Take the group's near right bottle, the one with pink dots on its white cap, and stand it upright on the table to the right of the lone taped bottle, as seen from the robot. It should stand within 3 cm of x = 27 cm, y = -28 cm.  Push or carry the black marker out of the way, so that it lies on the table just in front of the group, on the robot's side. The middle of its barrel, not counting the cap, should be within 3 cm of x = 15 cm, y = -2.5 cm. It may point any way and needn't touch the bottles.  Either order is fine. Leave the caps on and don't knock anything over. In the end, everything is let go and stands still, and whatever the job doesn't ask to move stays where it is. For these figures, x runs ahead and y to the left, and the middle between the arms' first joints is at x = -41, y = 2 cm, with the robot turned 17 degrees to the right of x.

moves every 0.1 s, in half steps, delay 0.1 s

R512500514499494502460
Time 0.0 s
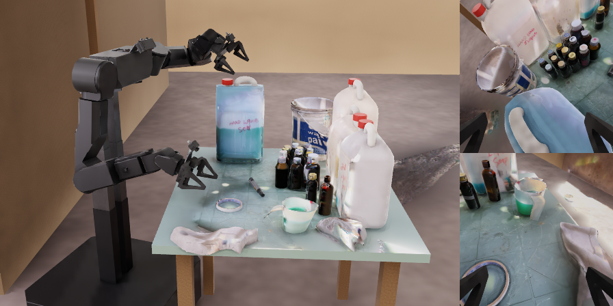C520 R483669636588535467466497406099e370680664 L508599772575561475444540428100e455591857

R524502531501488504460 L498504499
R540500546501482504464 L498504499
R554496560500476506485 L498504499
R557498563502474507500 L498504499
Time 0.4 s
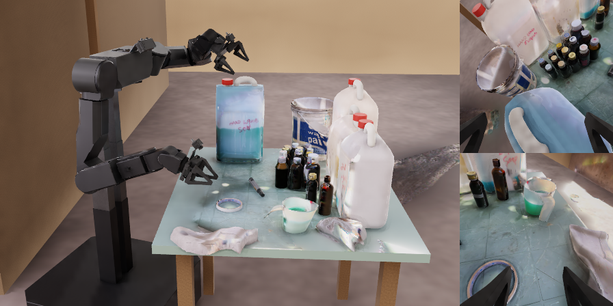C520 R489669643589538475475496403049e374680663 L508599772575561475444540428100e455591857

R557500563501476504500 L498504499
R556502562500476506500
R556504567501476509500
R538502546503484505500
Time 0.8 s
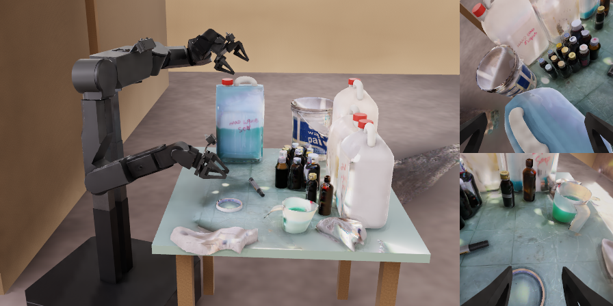C520 R499668653591541489490495401050e383680660 L508599772575561475444540428100e455591857

R539502548503482505500
R543506556502478507500
R558500567500476506500
R540500546501484504500
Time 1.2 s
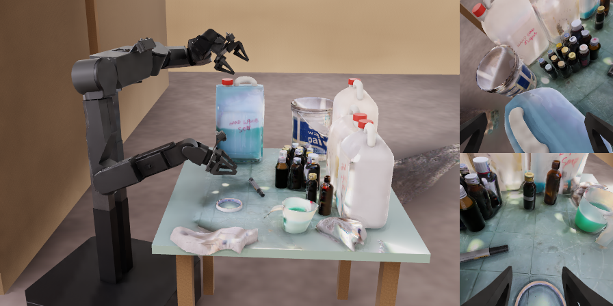C520 R506667662590543500502496400050e391679659 L508599772575561475444540428100e455591857

R536504550502482507500
R541508555501480509500
R556500567500476506500
R539498548501482504500
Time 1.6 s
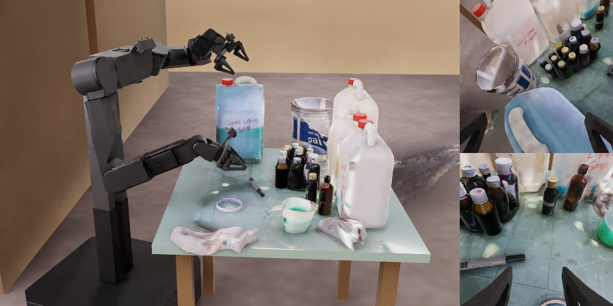C520 R514666672588546512515497401050e400677658 L508599772575561475444540428100e455591857

R536504545500484506500
R540508553501480509500
R553502570502474507500
R539498548501484504500
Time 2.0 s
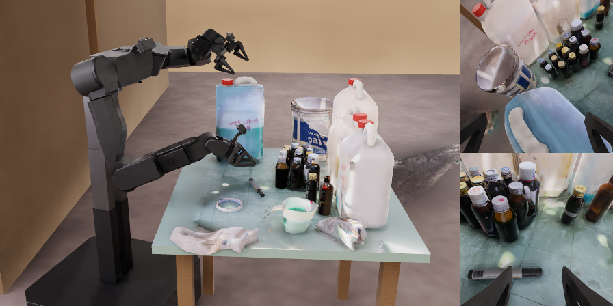C520 R522666681585548523527498404050e409674658 L508599772575561475444540428100e455591857

R531506540500486506500
R530508543500484506500
R535504547500484506500
R530498543500484506500e544476489
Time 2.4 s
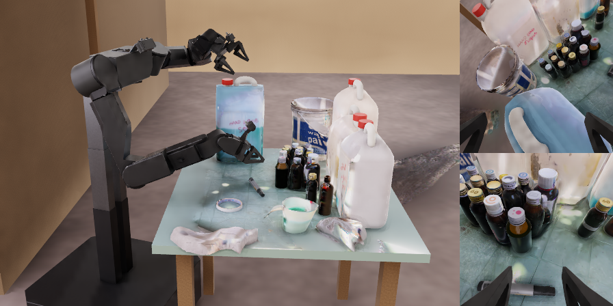C520 R528665687581550530535499406050e417671657 L508599772575561475444540428100e455591857

R522504535500488506500e537478485
R517508520496492505500
R511510512497494503500
R511508512499494504500
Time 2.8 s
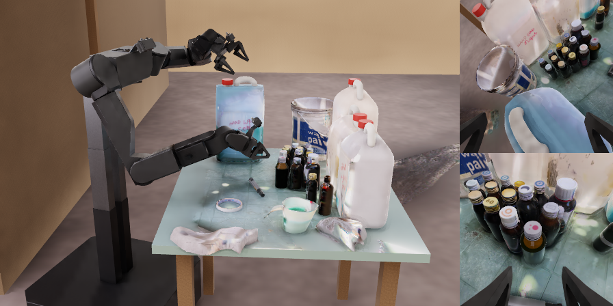C520 R531665693579551535541500409050e423668657 L508599772575561475444540428100e455591857

R512506514499492504500
R513504513497492503500
R512504516499494504500
R509504518499494504500
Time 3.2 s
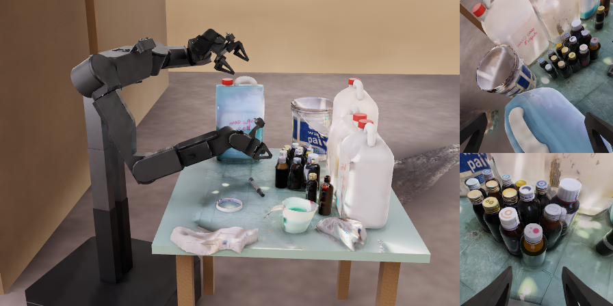C520 R533665693577552537543500410050e425667656 L508599772575561475444540428100e455591857

R505502516499494502500e514488490
R504502514e510490489
R501504504
R501506496
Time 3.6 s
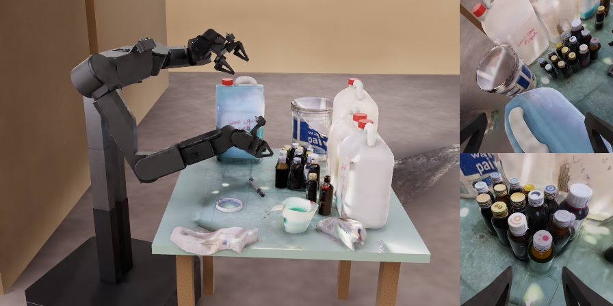C520 R534664697576551540546501411050e427665656 L508599772575561475444540428100e455591857

R500508494
R501506496
R499506496
R499504496
R499502496
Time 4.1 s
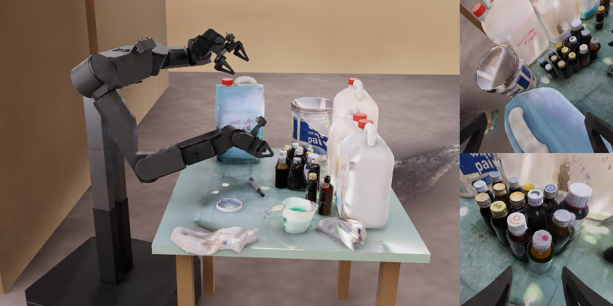C520 R534665697576552540546500411050e427665656 L508599772575561475444540428100e455591857

hold
hold
hold
R509506505
R518512508
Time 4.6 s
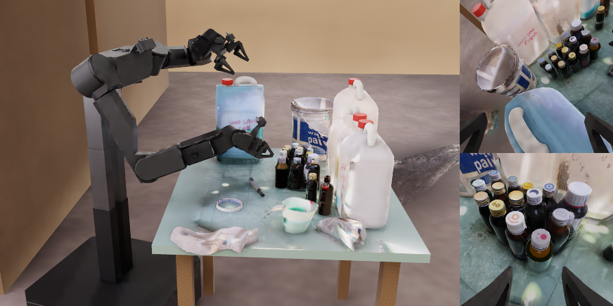C520 R534665697576552540546500411050e428664655 L508599772575561475444540428100e455591857

R535524516
R541528524
R531522527
R526514531e529482509
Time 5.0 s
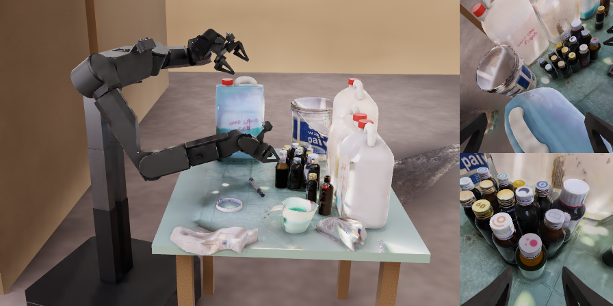C520 R541670697576553539545500411050e432662655 L508599772575561475444540428100e455591857

R525512527e526482504
R522514522
R518512516
R514512521
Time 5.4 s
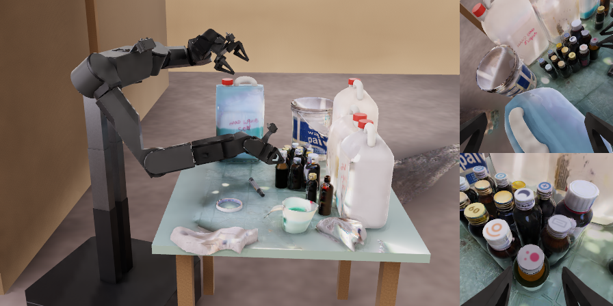C520 R545673698576553538545500411050e435659655 L508599772575561475444540428100e455591857

R509502524
R509498524
R513500525e518486504
R515502526e520482502
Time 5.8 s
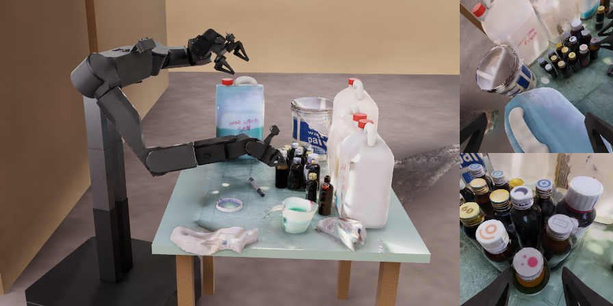C520 R547674700576553538545500411050e437658656 L508599772575561475444540428100e455591857

R512504523
R507504511
R503502511
R501496515
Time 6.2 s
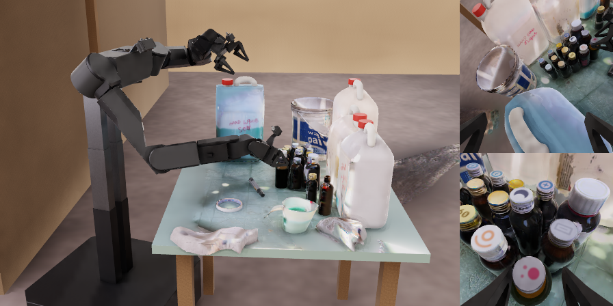C520 R548675700575553538546500411050e439656655 L508599772575561475444540428100e455591857

R501494517
R501494515
R500496513
R501498504
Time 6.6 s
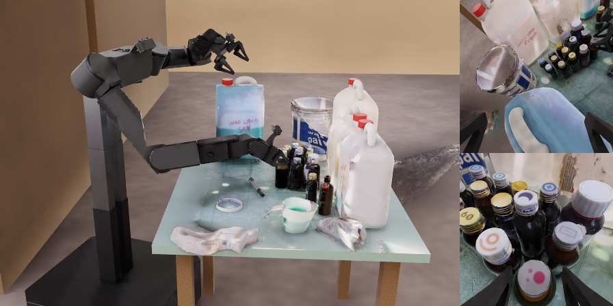C520 R548675702575553539546500411050e439656656 L508599772575561475444540428100e455591857

hold
hold
R500500500500500500469
R500500500500500500469
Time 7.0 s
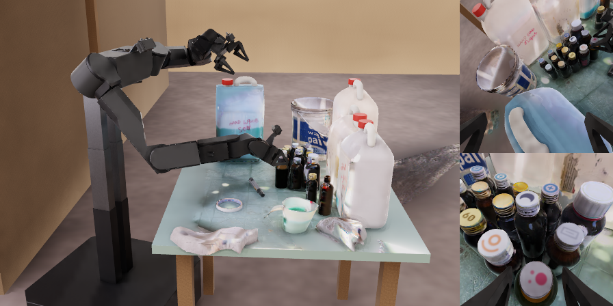C520 R548675702575553539546500411038e440656656 L508599772575561475444540428100e455591857

R500500500500500500481
R500500500500500500491
R500500500500500500491
R500500500500500500491
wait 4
R499494497
R497490495
R493474483
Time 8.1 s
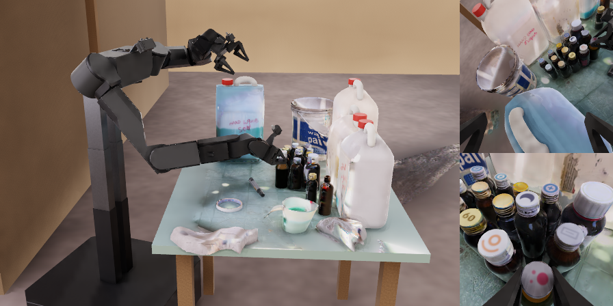C520 R548675702575553539546500411028e439656656 L508599772575561475444540428100e455591857

R489460469
R488452465
R491456451502504494490
R494472460e489496469
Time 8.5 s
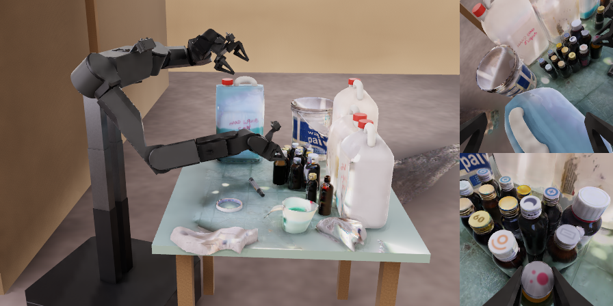C520 R546670700574554540547501412028e439656654 L508599772575561475444540428100e455591857

R497482476e494496479
R499490485
R501488492
R501488492
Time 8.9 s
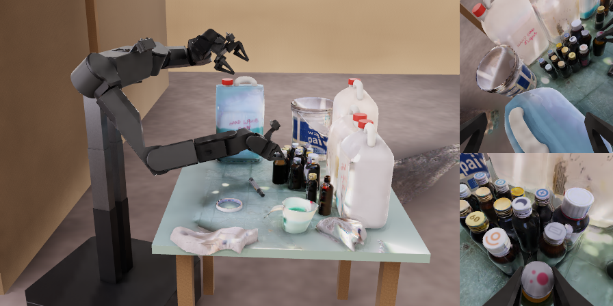C520 R546669698574553540546502411028e438656652 L508599772575561475444540428100e455591857

R501488490
R499488489
R501492492
R501494496
hold
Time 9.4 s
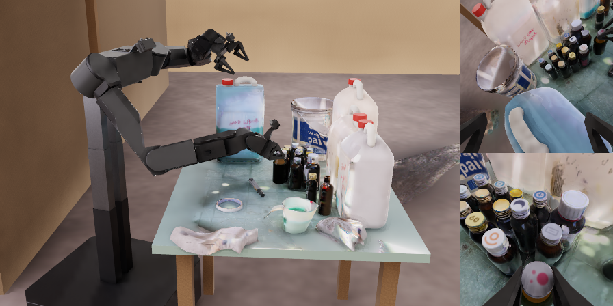C520 R546668697575553540546501411028e437655651 L508599772575561475444540428100e455591857

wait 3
R504500482500504500490
R505500466500510500490
R509502440500518500490
R511502421500522500490
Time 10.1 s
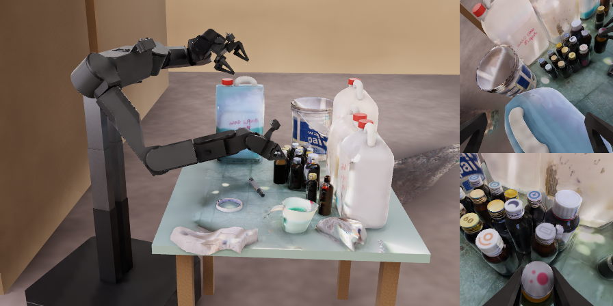C520 R547667693577553536542501409028e437655650 L508599772575561475444540428100e455591857

R511502420500522500490
R511504420500524500490
R511504420499524502490
R512508418499524502490
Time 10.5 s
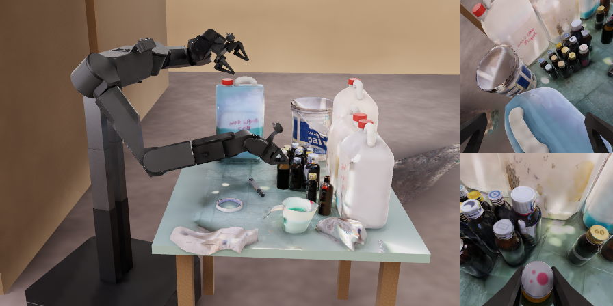C520 R549666679582552524528501404028e436655647 L508599772575561475444540428100e455591857

R514510412499524502490
R515510408499526502490
R512512411499526502490
R524514419499522502490
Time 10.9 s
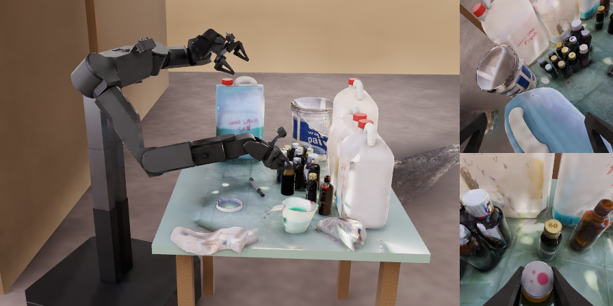C520 R552667664585552511512501401028e436653645 L508599772575561475444540428100e455591857

R537516426499520504490
R534516440501518504490
R535520457503514505490
R534526473501510504490
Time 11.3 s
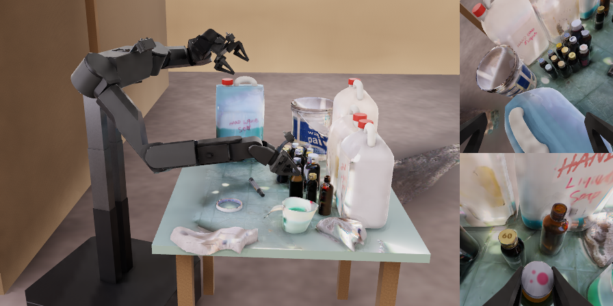C520 R558667651586551501501500400028e440648643 L508599772575561475444540428100e455591857

R535526484501508504490
R527522494503504505490
R519528500503502505490
R513530500
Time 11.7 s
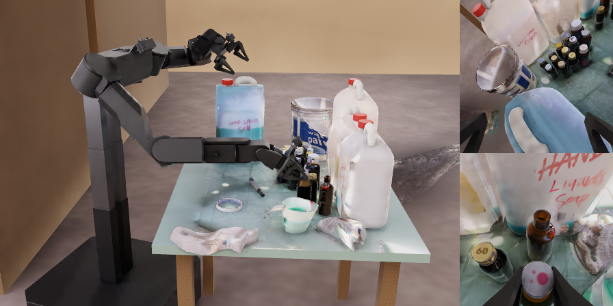C520 R564669647586552497497500400028e445644644 L508599772575561475444540428100e455591857

R507532504
R506530508503502505490
R508522509
R506518513
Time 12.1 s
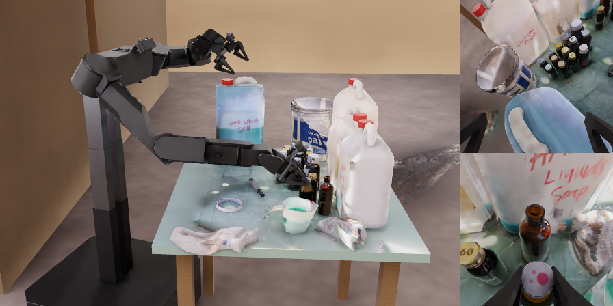C520 R565673645585553496495500400028e447642645 L508599772575561475444540428100e455591857

R505520512
R503520511
R501518515
R501510515
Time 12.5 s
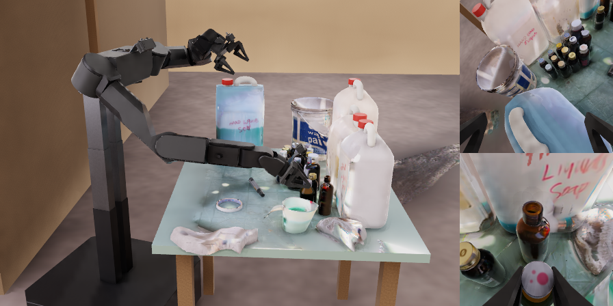C520 R565675645585553496495500400028e447641645 L508599772575561475444540428100e455591857

R503508516
R501508515
R501508515
R500508513
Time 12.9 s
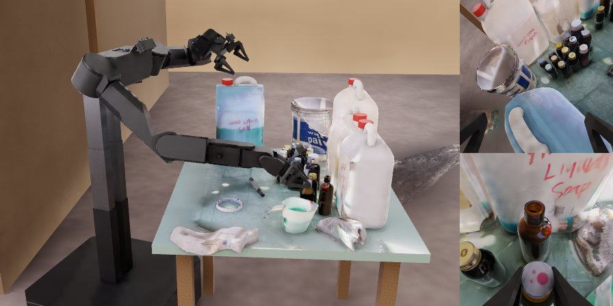C520 R566675646585553496495500400028e448641646 L508599772575561475444540428100e455591857

R499508504
R498506499
R498506499
R498506499
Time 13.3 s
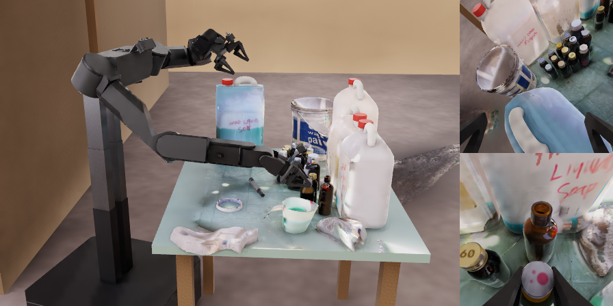C520 R566675647585553497496501400028e448641646 L508599772575561475444540428100e455591857

R498506499
R498506499
R498506499
R498506499
R498504499
R498504499
R498504499
hold
R498504499
R498504499
R498504499
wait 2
R500502500500500500535
R500500500500500500535
R500500500500500500526
R502494501499500497507
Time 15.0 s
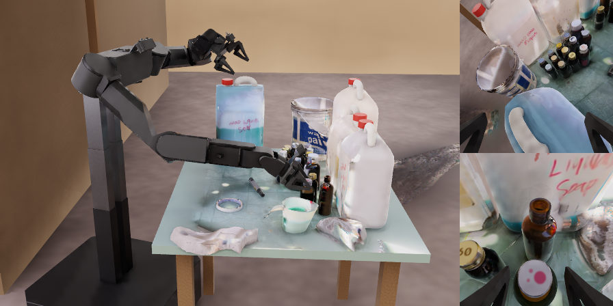C520 R566676647584553496495501400061e448641646 L508599772575561475444540428100e455591857

R501494503
R501494503
R503494503
R501494503
hold
R501496503
hold
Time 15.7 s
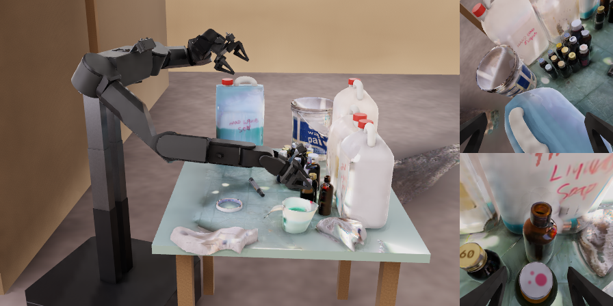C520 R566674647585552496496500400061e448641646 L508599772575561475444540428100e455591857

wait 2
R497494501
R494486500
R489466501
R482460496
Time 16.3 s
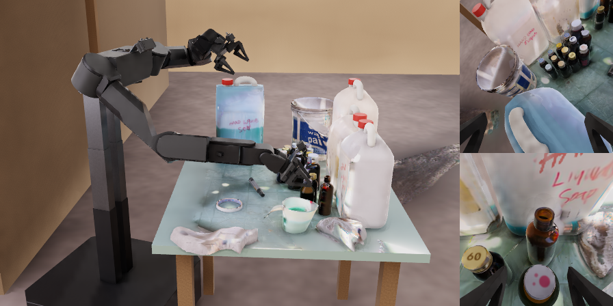C520 R566671649585553497497500400061e447642646 L508599772575561475444540428100e455591857

R475472498496490499500
R471482493491482501500
R465504491486476504500
R465516505484470505500
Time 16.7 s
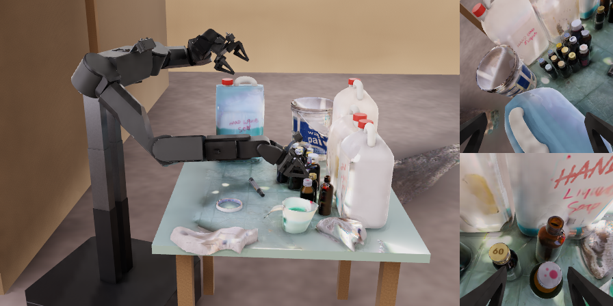C520 R562665651585553505509495401061e444644643 L508599772575561475444540428100e455591857

R462524513485468508500
R463522511485468508500
R464522507483468507500
R464520507482468509500
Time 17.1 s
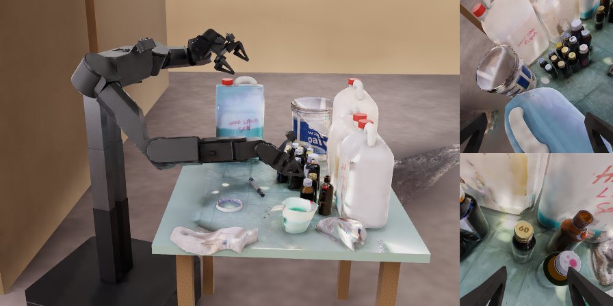C520 R556669658579558520534486407061e441643637 L508599772575561475444540428100e455591857

R466516508483468507500
R468512508484468505500
R473504504484468505500
R476498503482470505500
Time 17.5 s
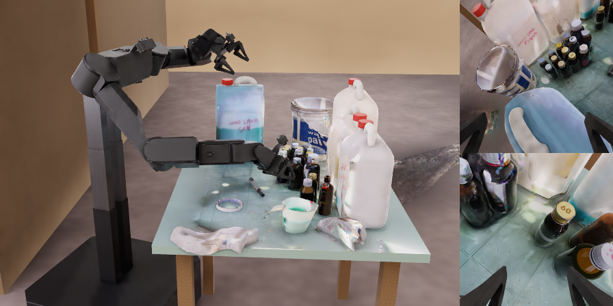C520 R548674664568565533558479421061e440640633 L508599772575561475444540428100e455591857

R477504501481470506500
R470514501481468506500
R472516497483470507500
R472514495482470509500
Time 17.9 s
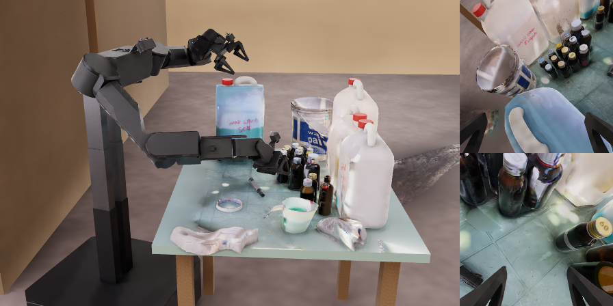C520 R543675670557571542576474441061e443635631 L508599772575561475444540428100e455591857

R473514493480472508500
R474512496481472506500
R473514500481470506500
R473514500480470508500
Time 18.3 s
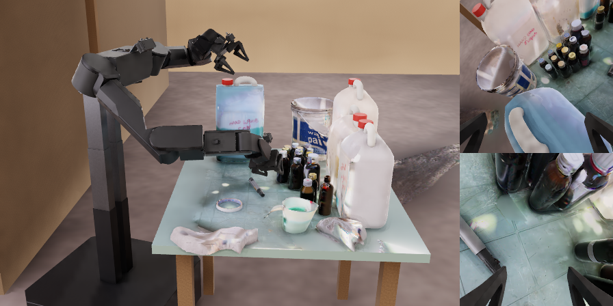C520 R536678674543578546589472465061e446629631 L508599772575561475444540428100e455591857

R473510504483470507500
R475512507483468507500
R475512513483468507500
R477510520483468507500
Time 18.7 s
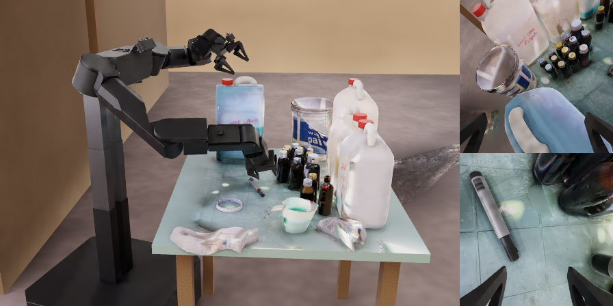C520 R530681676528585545596473489061e450622632 L508599772575561475444540428100e455591857

R476508524483466507500
R477508520484470505500
R486502512489478503500
R488500511491482503500
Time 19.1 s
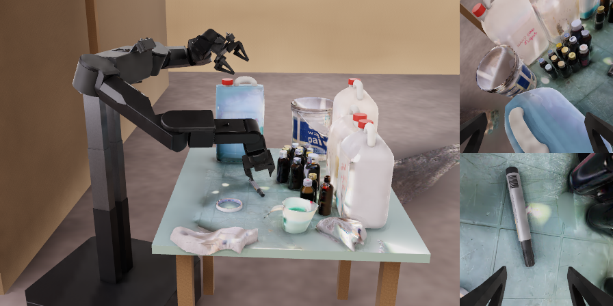C520 R525683680516589542597477511061e454617635 L508599772575561475444540428100e455591857

R490500511491482503500
R491498514491484501500
R490498511491486501500
R491498508494488500500e513472506
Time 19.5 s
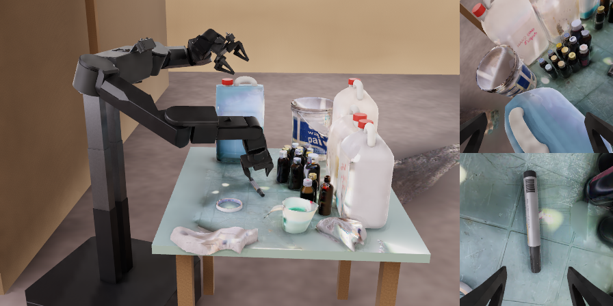C520 R523684682510592538596480522061e457613637 L508599772575561475444540428100e455591857

R493498508494486500500e514466509
R492498504491484501500
R497498501494492500500
R499496504
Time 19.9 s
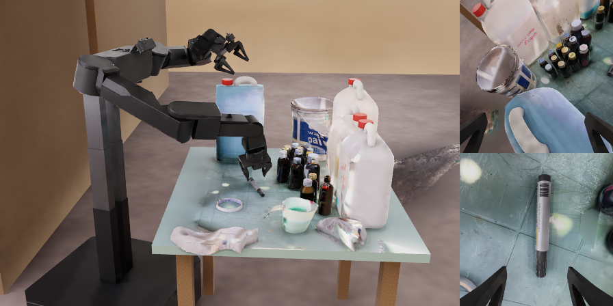C520 R521685683506593536594483530061e458610638 L508599772575561475444540428100e455591857

R499496502
R502496501
R500496500
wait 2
R503496499
R501496498
hold
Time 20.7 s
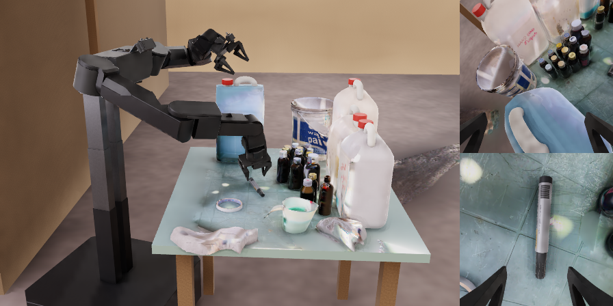C520 R521684684506593535593482531061e459610639 L508599772575561475444540428100e455591857

hold
hold
hold
R505514504500502500474
R508526507500504500474
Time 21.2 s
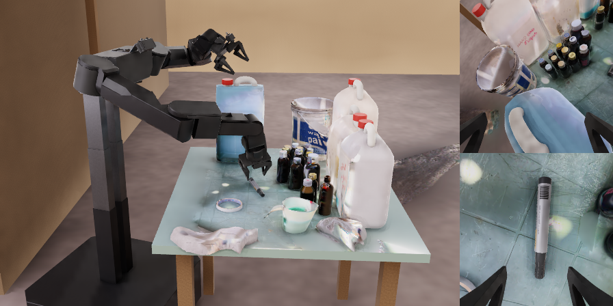C520 R521684684507593536593481531050e459610640 L508599772575561475444540428100e455591857

R510548509499506502486
R508556515499506504500
R498560514498506506500
R492556510498504506500
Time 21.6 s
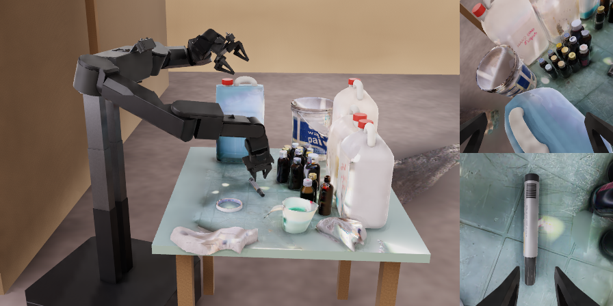C520 R525689687509593536594480528035e461611644 L508599772575561475444540428100e455591857

R492546504
R494540504
R493536508
R489536507
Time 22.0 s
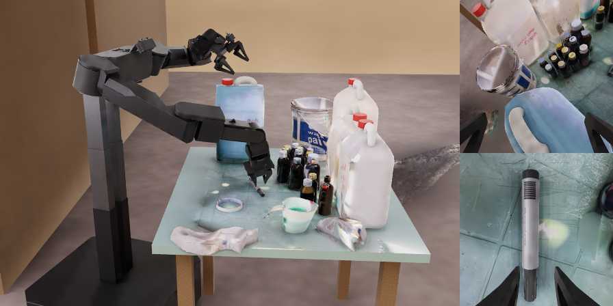C520 R525693687509593536594481527035e462613647 L508599772575561475444540428100e455591857

R490534505
R490534505
R491536508
R489532507
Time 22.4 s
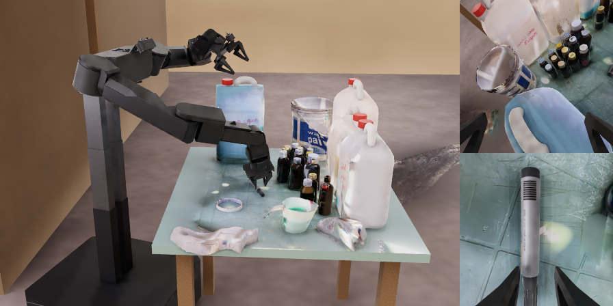C520 R526696688509593536594481527035e462614649 L508599772575561475444540428100e455591857

R488526505
R491520501
R492520499
R492520499
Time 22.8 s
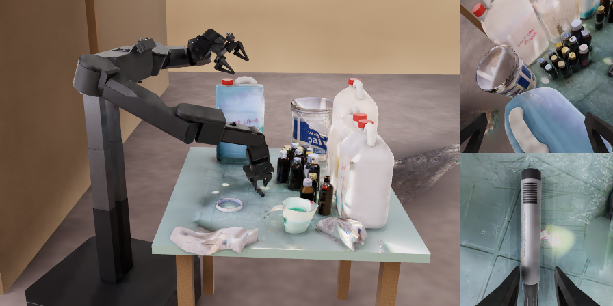C520 R525697689509593536594481527035e462615650 L508599772575561475444540428100e455591857

R491518501
R491514503
R495508503
hold
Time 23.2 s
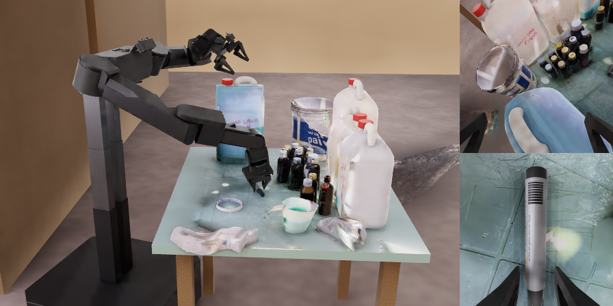C520 R524699689508593535595482527035e462616650 L508599772575561475444540428100e455591857

hold
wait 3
R500502500500500500475
R500500500500500500475
R500500500500500500486
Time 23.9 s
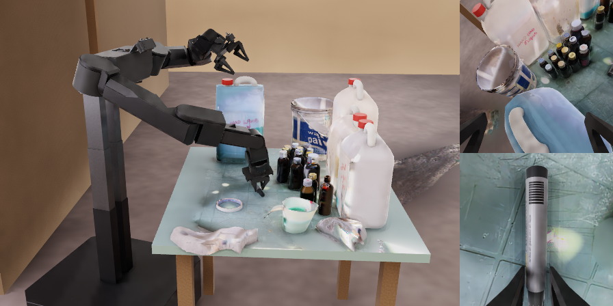C520 R524699689507593535595482527018e462616650 L508599772575561475444540428100e455591857

R500500500500500500493
R500500500500500500492
R499500502500500500492
hold
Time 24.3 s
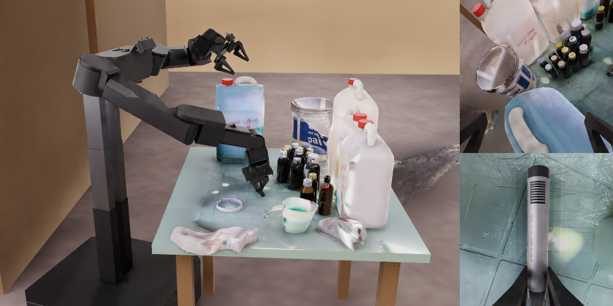C520 R524699689507593535595482527018e462616650 L508599772575561475444540428100e455591857

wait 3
R501488503500502500490
R503476505501504498490
R511464512503512497490
R516456522506518496490
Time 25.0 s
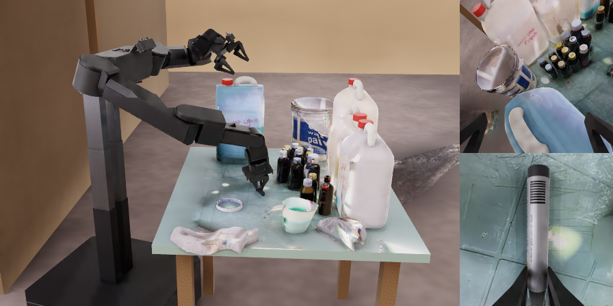C520 R525697691509594532595482524018e462616650 L508599772575561475444540428100e455591857

R512470508506514496490
R504484501507504498490
R499494489
R503494484
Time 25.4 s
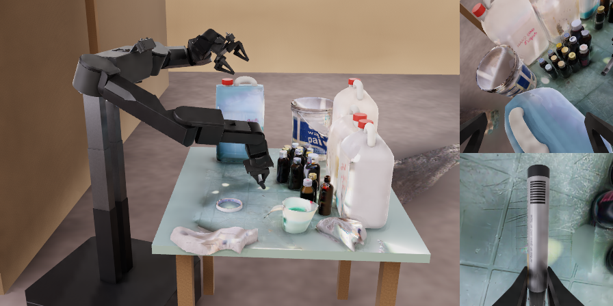C520 R526694694512593533596480519018e461618649 L508599772575561475444540428100e455591857

R504494482
R504494482
R502494486
R504494495
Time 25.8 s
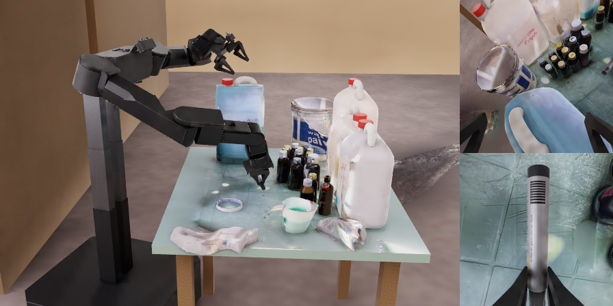C520 R526694691512594533597481518018e461618648 L508599772575561475444540428100e455591857

R504492501
R503494503
hold
hold
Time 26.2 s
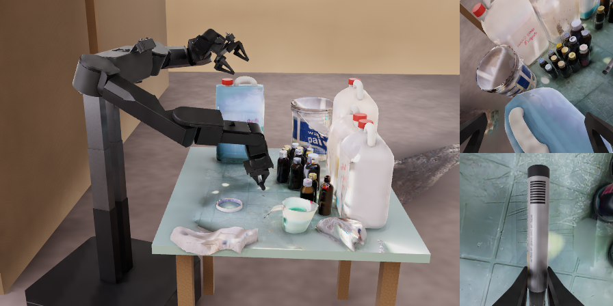C520 R526694691512593534596481518018e461618648 L508599772575561475444540428100e455591857

hold
R508500513501506498490
R517500526501514498490
R526502548503522499490
R525514565504524499490
R518516569506518500490
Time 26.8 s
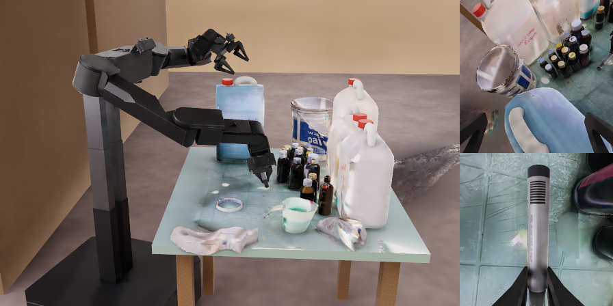C520 R532692696520593530597477505018e461620650 L508599772575561475444540428100e455591857

R513516550504516501490
R513518532502516501490
R509520530504512501490
R499518529503506503490
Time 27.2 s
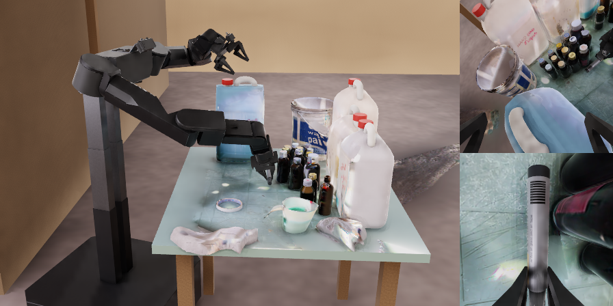C520 R536693702525592529597475495018e462623656 L508599772575561475444540428100e455591857

R496520520
R496522513
R495528509
R492528510
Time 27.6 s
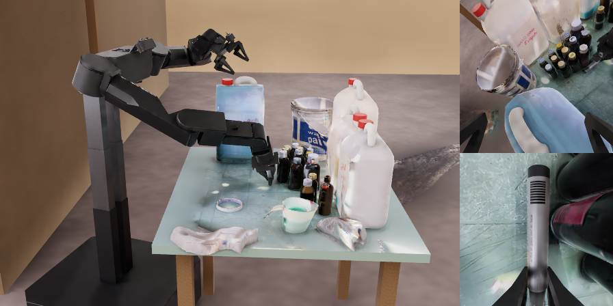C520 R537695703526592531597476492018e463623658 L508599772575561475444540428100e455591857

R490530511
R491530510
R489526507
R489520507
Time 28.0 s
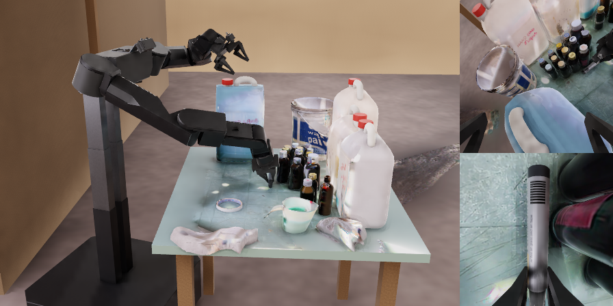C520 R536697704525592531597476492018e463623660 L508599772575561475444540428100e455591857

R491516508
R493514508
R493514508
R493514508
R493510508
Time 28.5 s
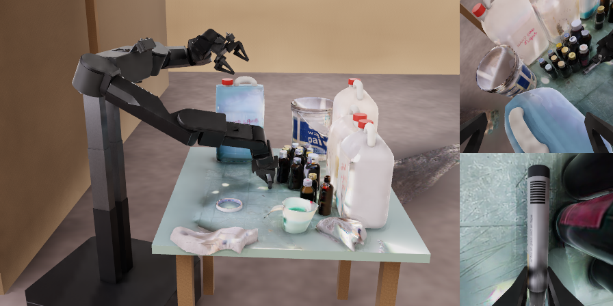C520 R536698705525592530597477492018e463624661 L508599772575561475444540428100e455591857

R495508503
R498504499
hold
hold
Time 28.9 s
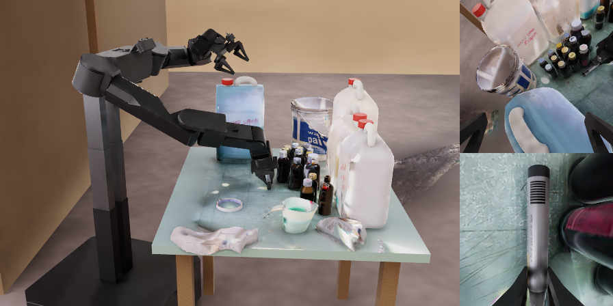C520 R535699705524592530597477493018e463624661 L508599772575561475444540428100e455591857

hold
R500500500500500500523
R500500500500500500523
R500500500500500500518
hold
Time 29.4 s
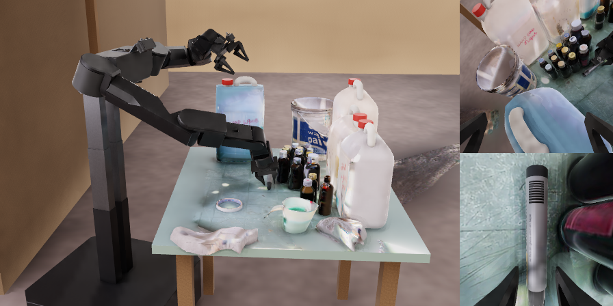C520 R536699705525592530597476492039e463624661 L508599772575561475444540428100e455591857

hold
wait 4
R498492499
R497484497
R492468491
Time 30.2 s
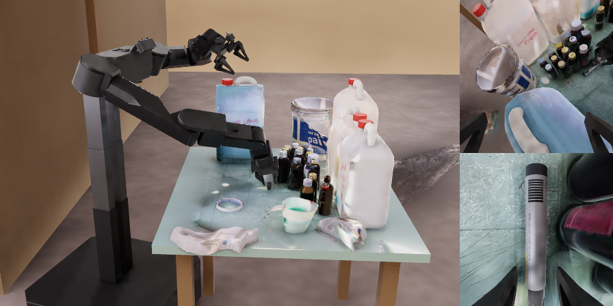C520 R535699705524593528597477494039e462624660 L508599772575561475444540428100e455591857

R491454489
R479432468506502496500
R465414457505502497500
R467414464508500494500
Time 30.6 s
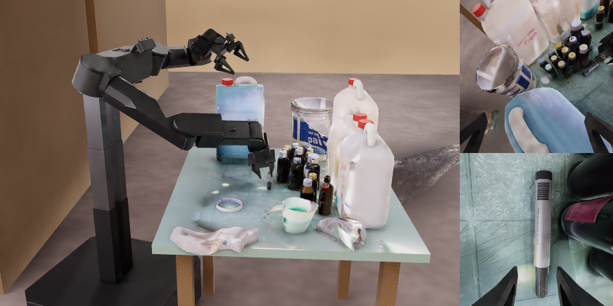C520 R529688701522594527598479493039e459627652 L508599772575561475444540428100e455591857

R478422472506500494500
R487452487506498496500
R496480492504500495500
R499494489
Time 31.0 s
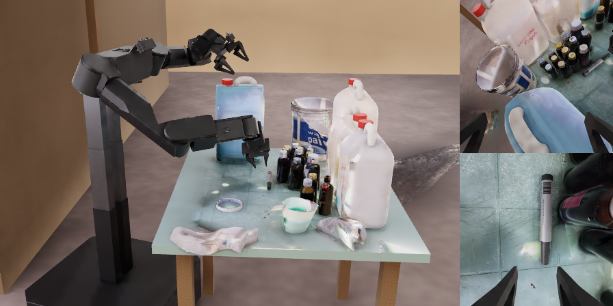C520 R526679699523593530597477494039e454629644 L508599772575561475444540428100e455591857

R500496487
R501494485
R501494484
R502496488
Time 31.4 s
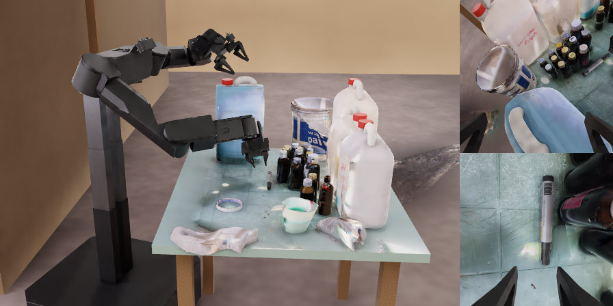C520 R526679698524592530597477494039e454629644 L508599772575561475444540428100e455591857

R499498496
hold
hold
hold
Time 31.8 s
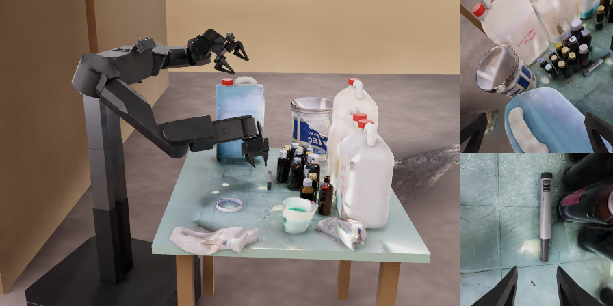C520 R526679698524592530597477493039e453630643 L508599772575561475444540428100e455591857

hold
hold
hold
hold
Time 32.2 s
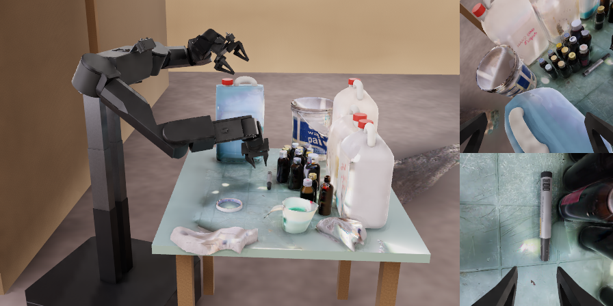C520 R526679698524592530597477493039e453630643 L508599772575561475444540428100e455591857

hold
hold
hold
hold
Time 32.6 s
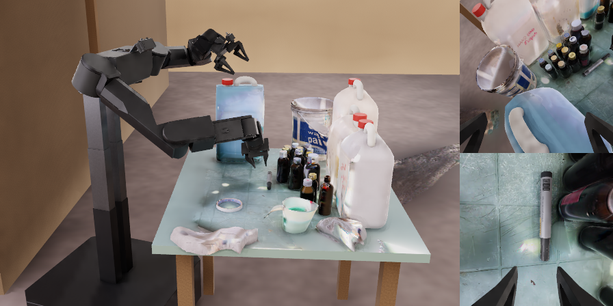C520 R526679698524592530597477493039e453630643 L508599772575561475444540428100e455591857

hold
hold
hold
hold
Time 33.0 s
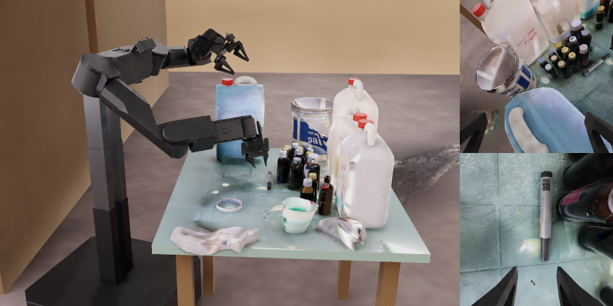C520 R526679698524592530597477493039e453630643 L508599772575561475444540428100e455591857

hold
hold
hold
hold
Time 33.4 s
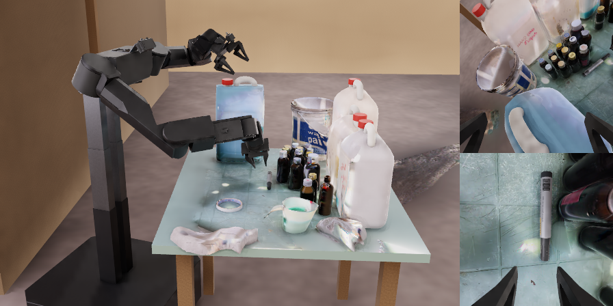C520 R526679698524592530597477493039e453630643 L508599772575561475444540428100e455591857

done
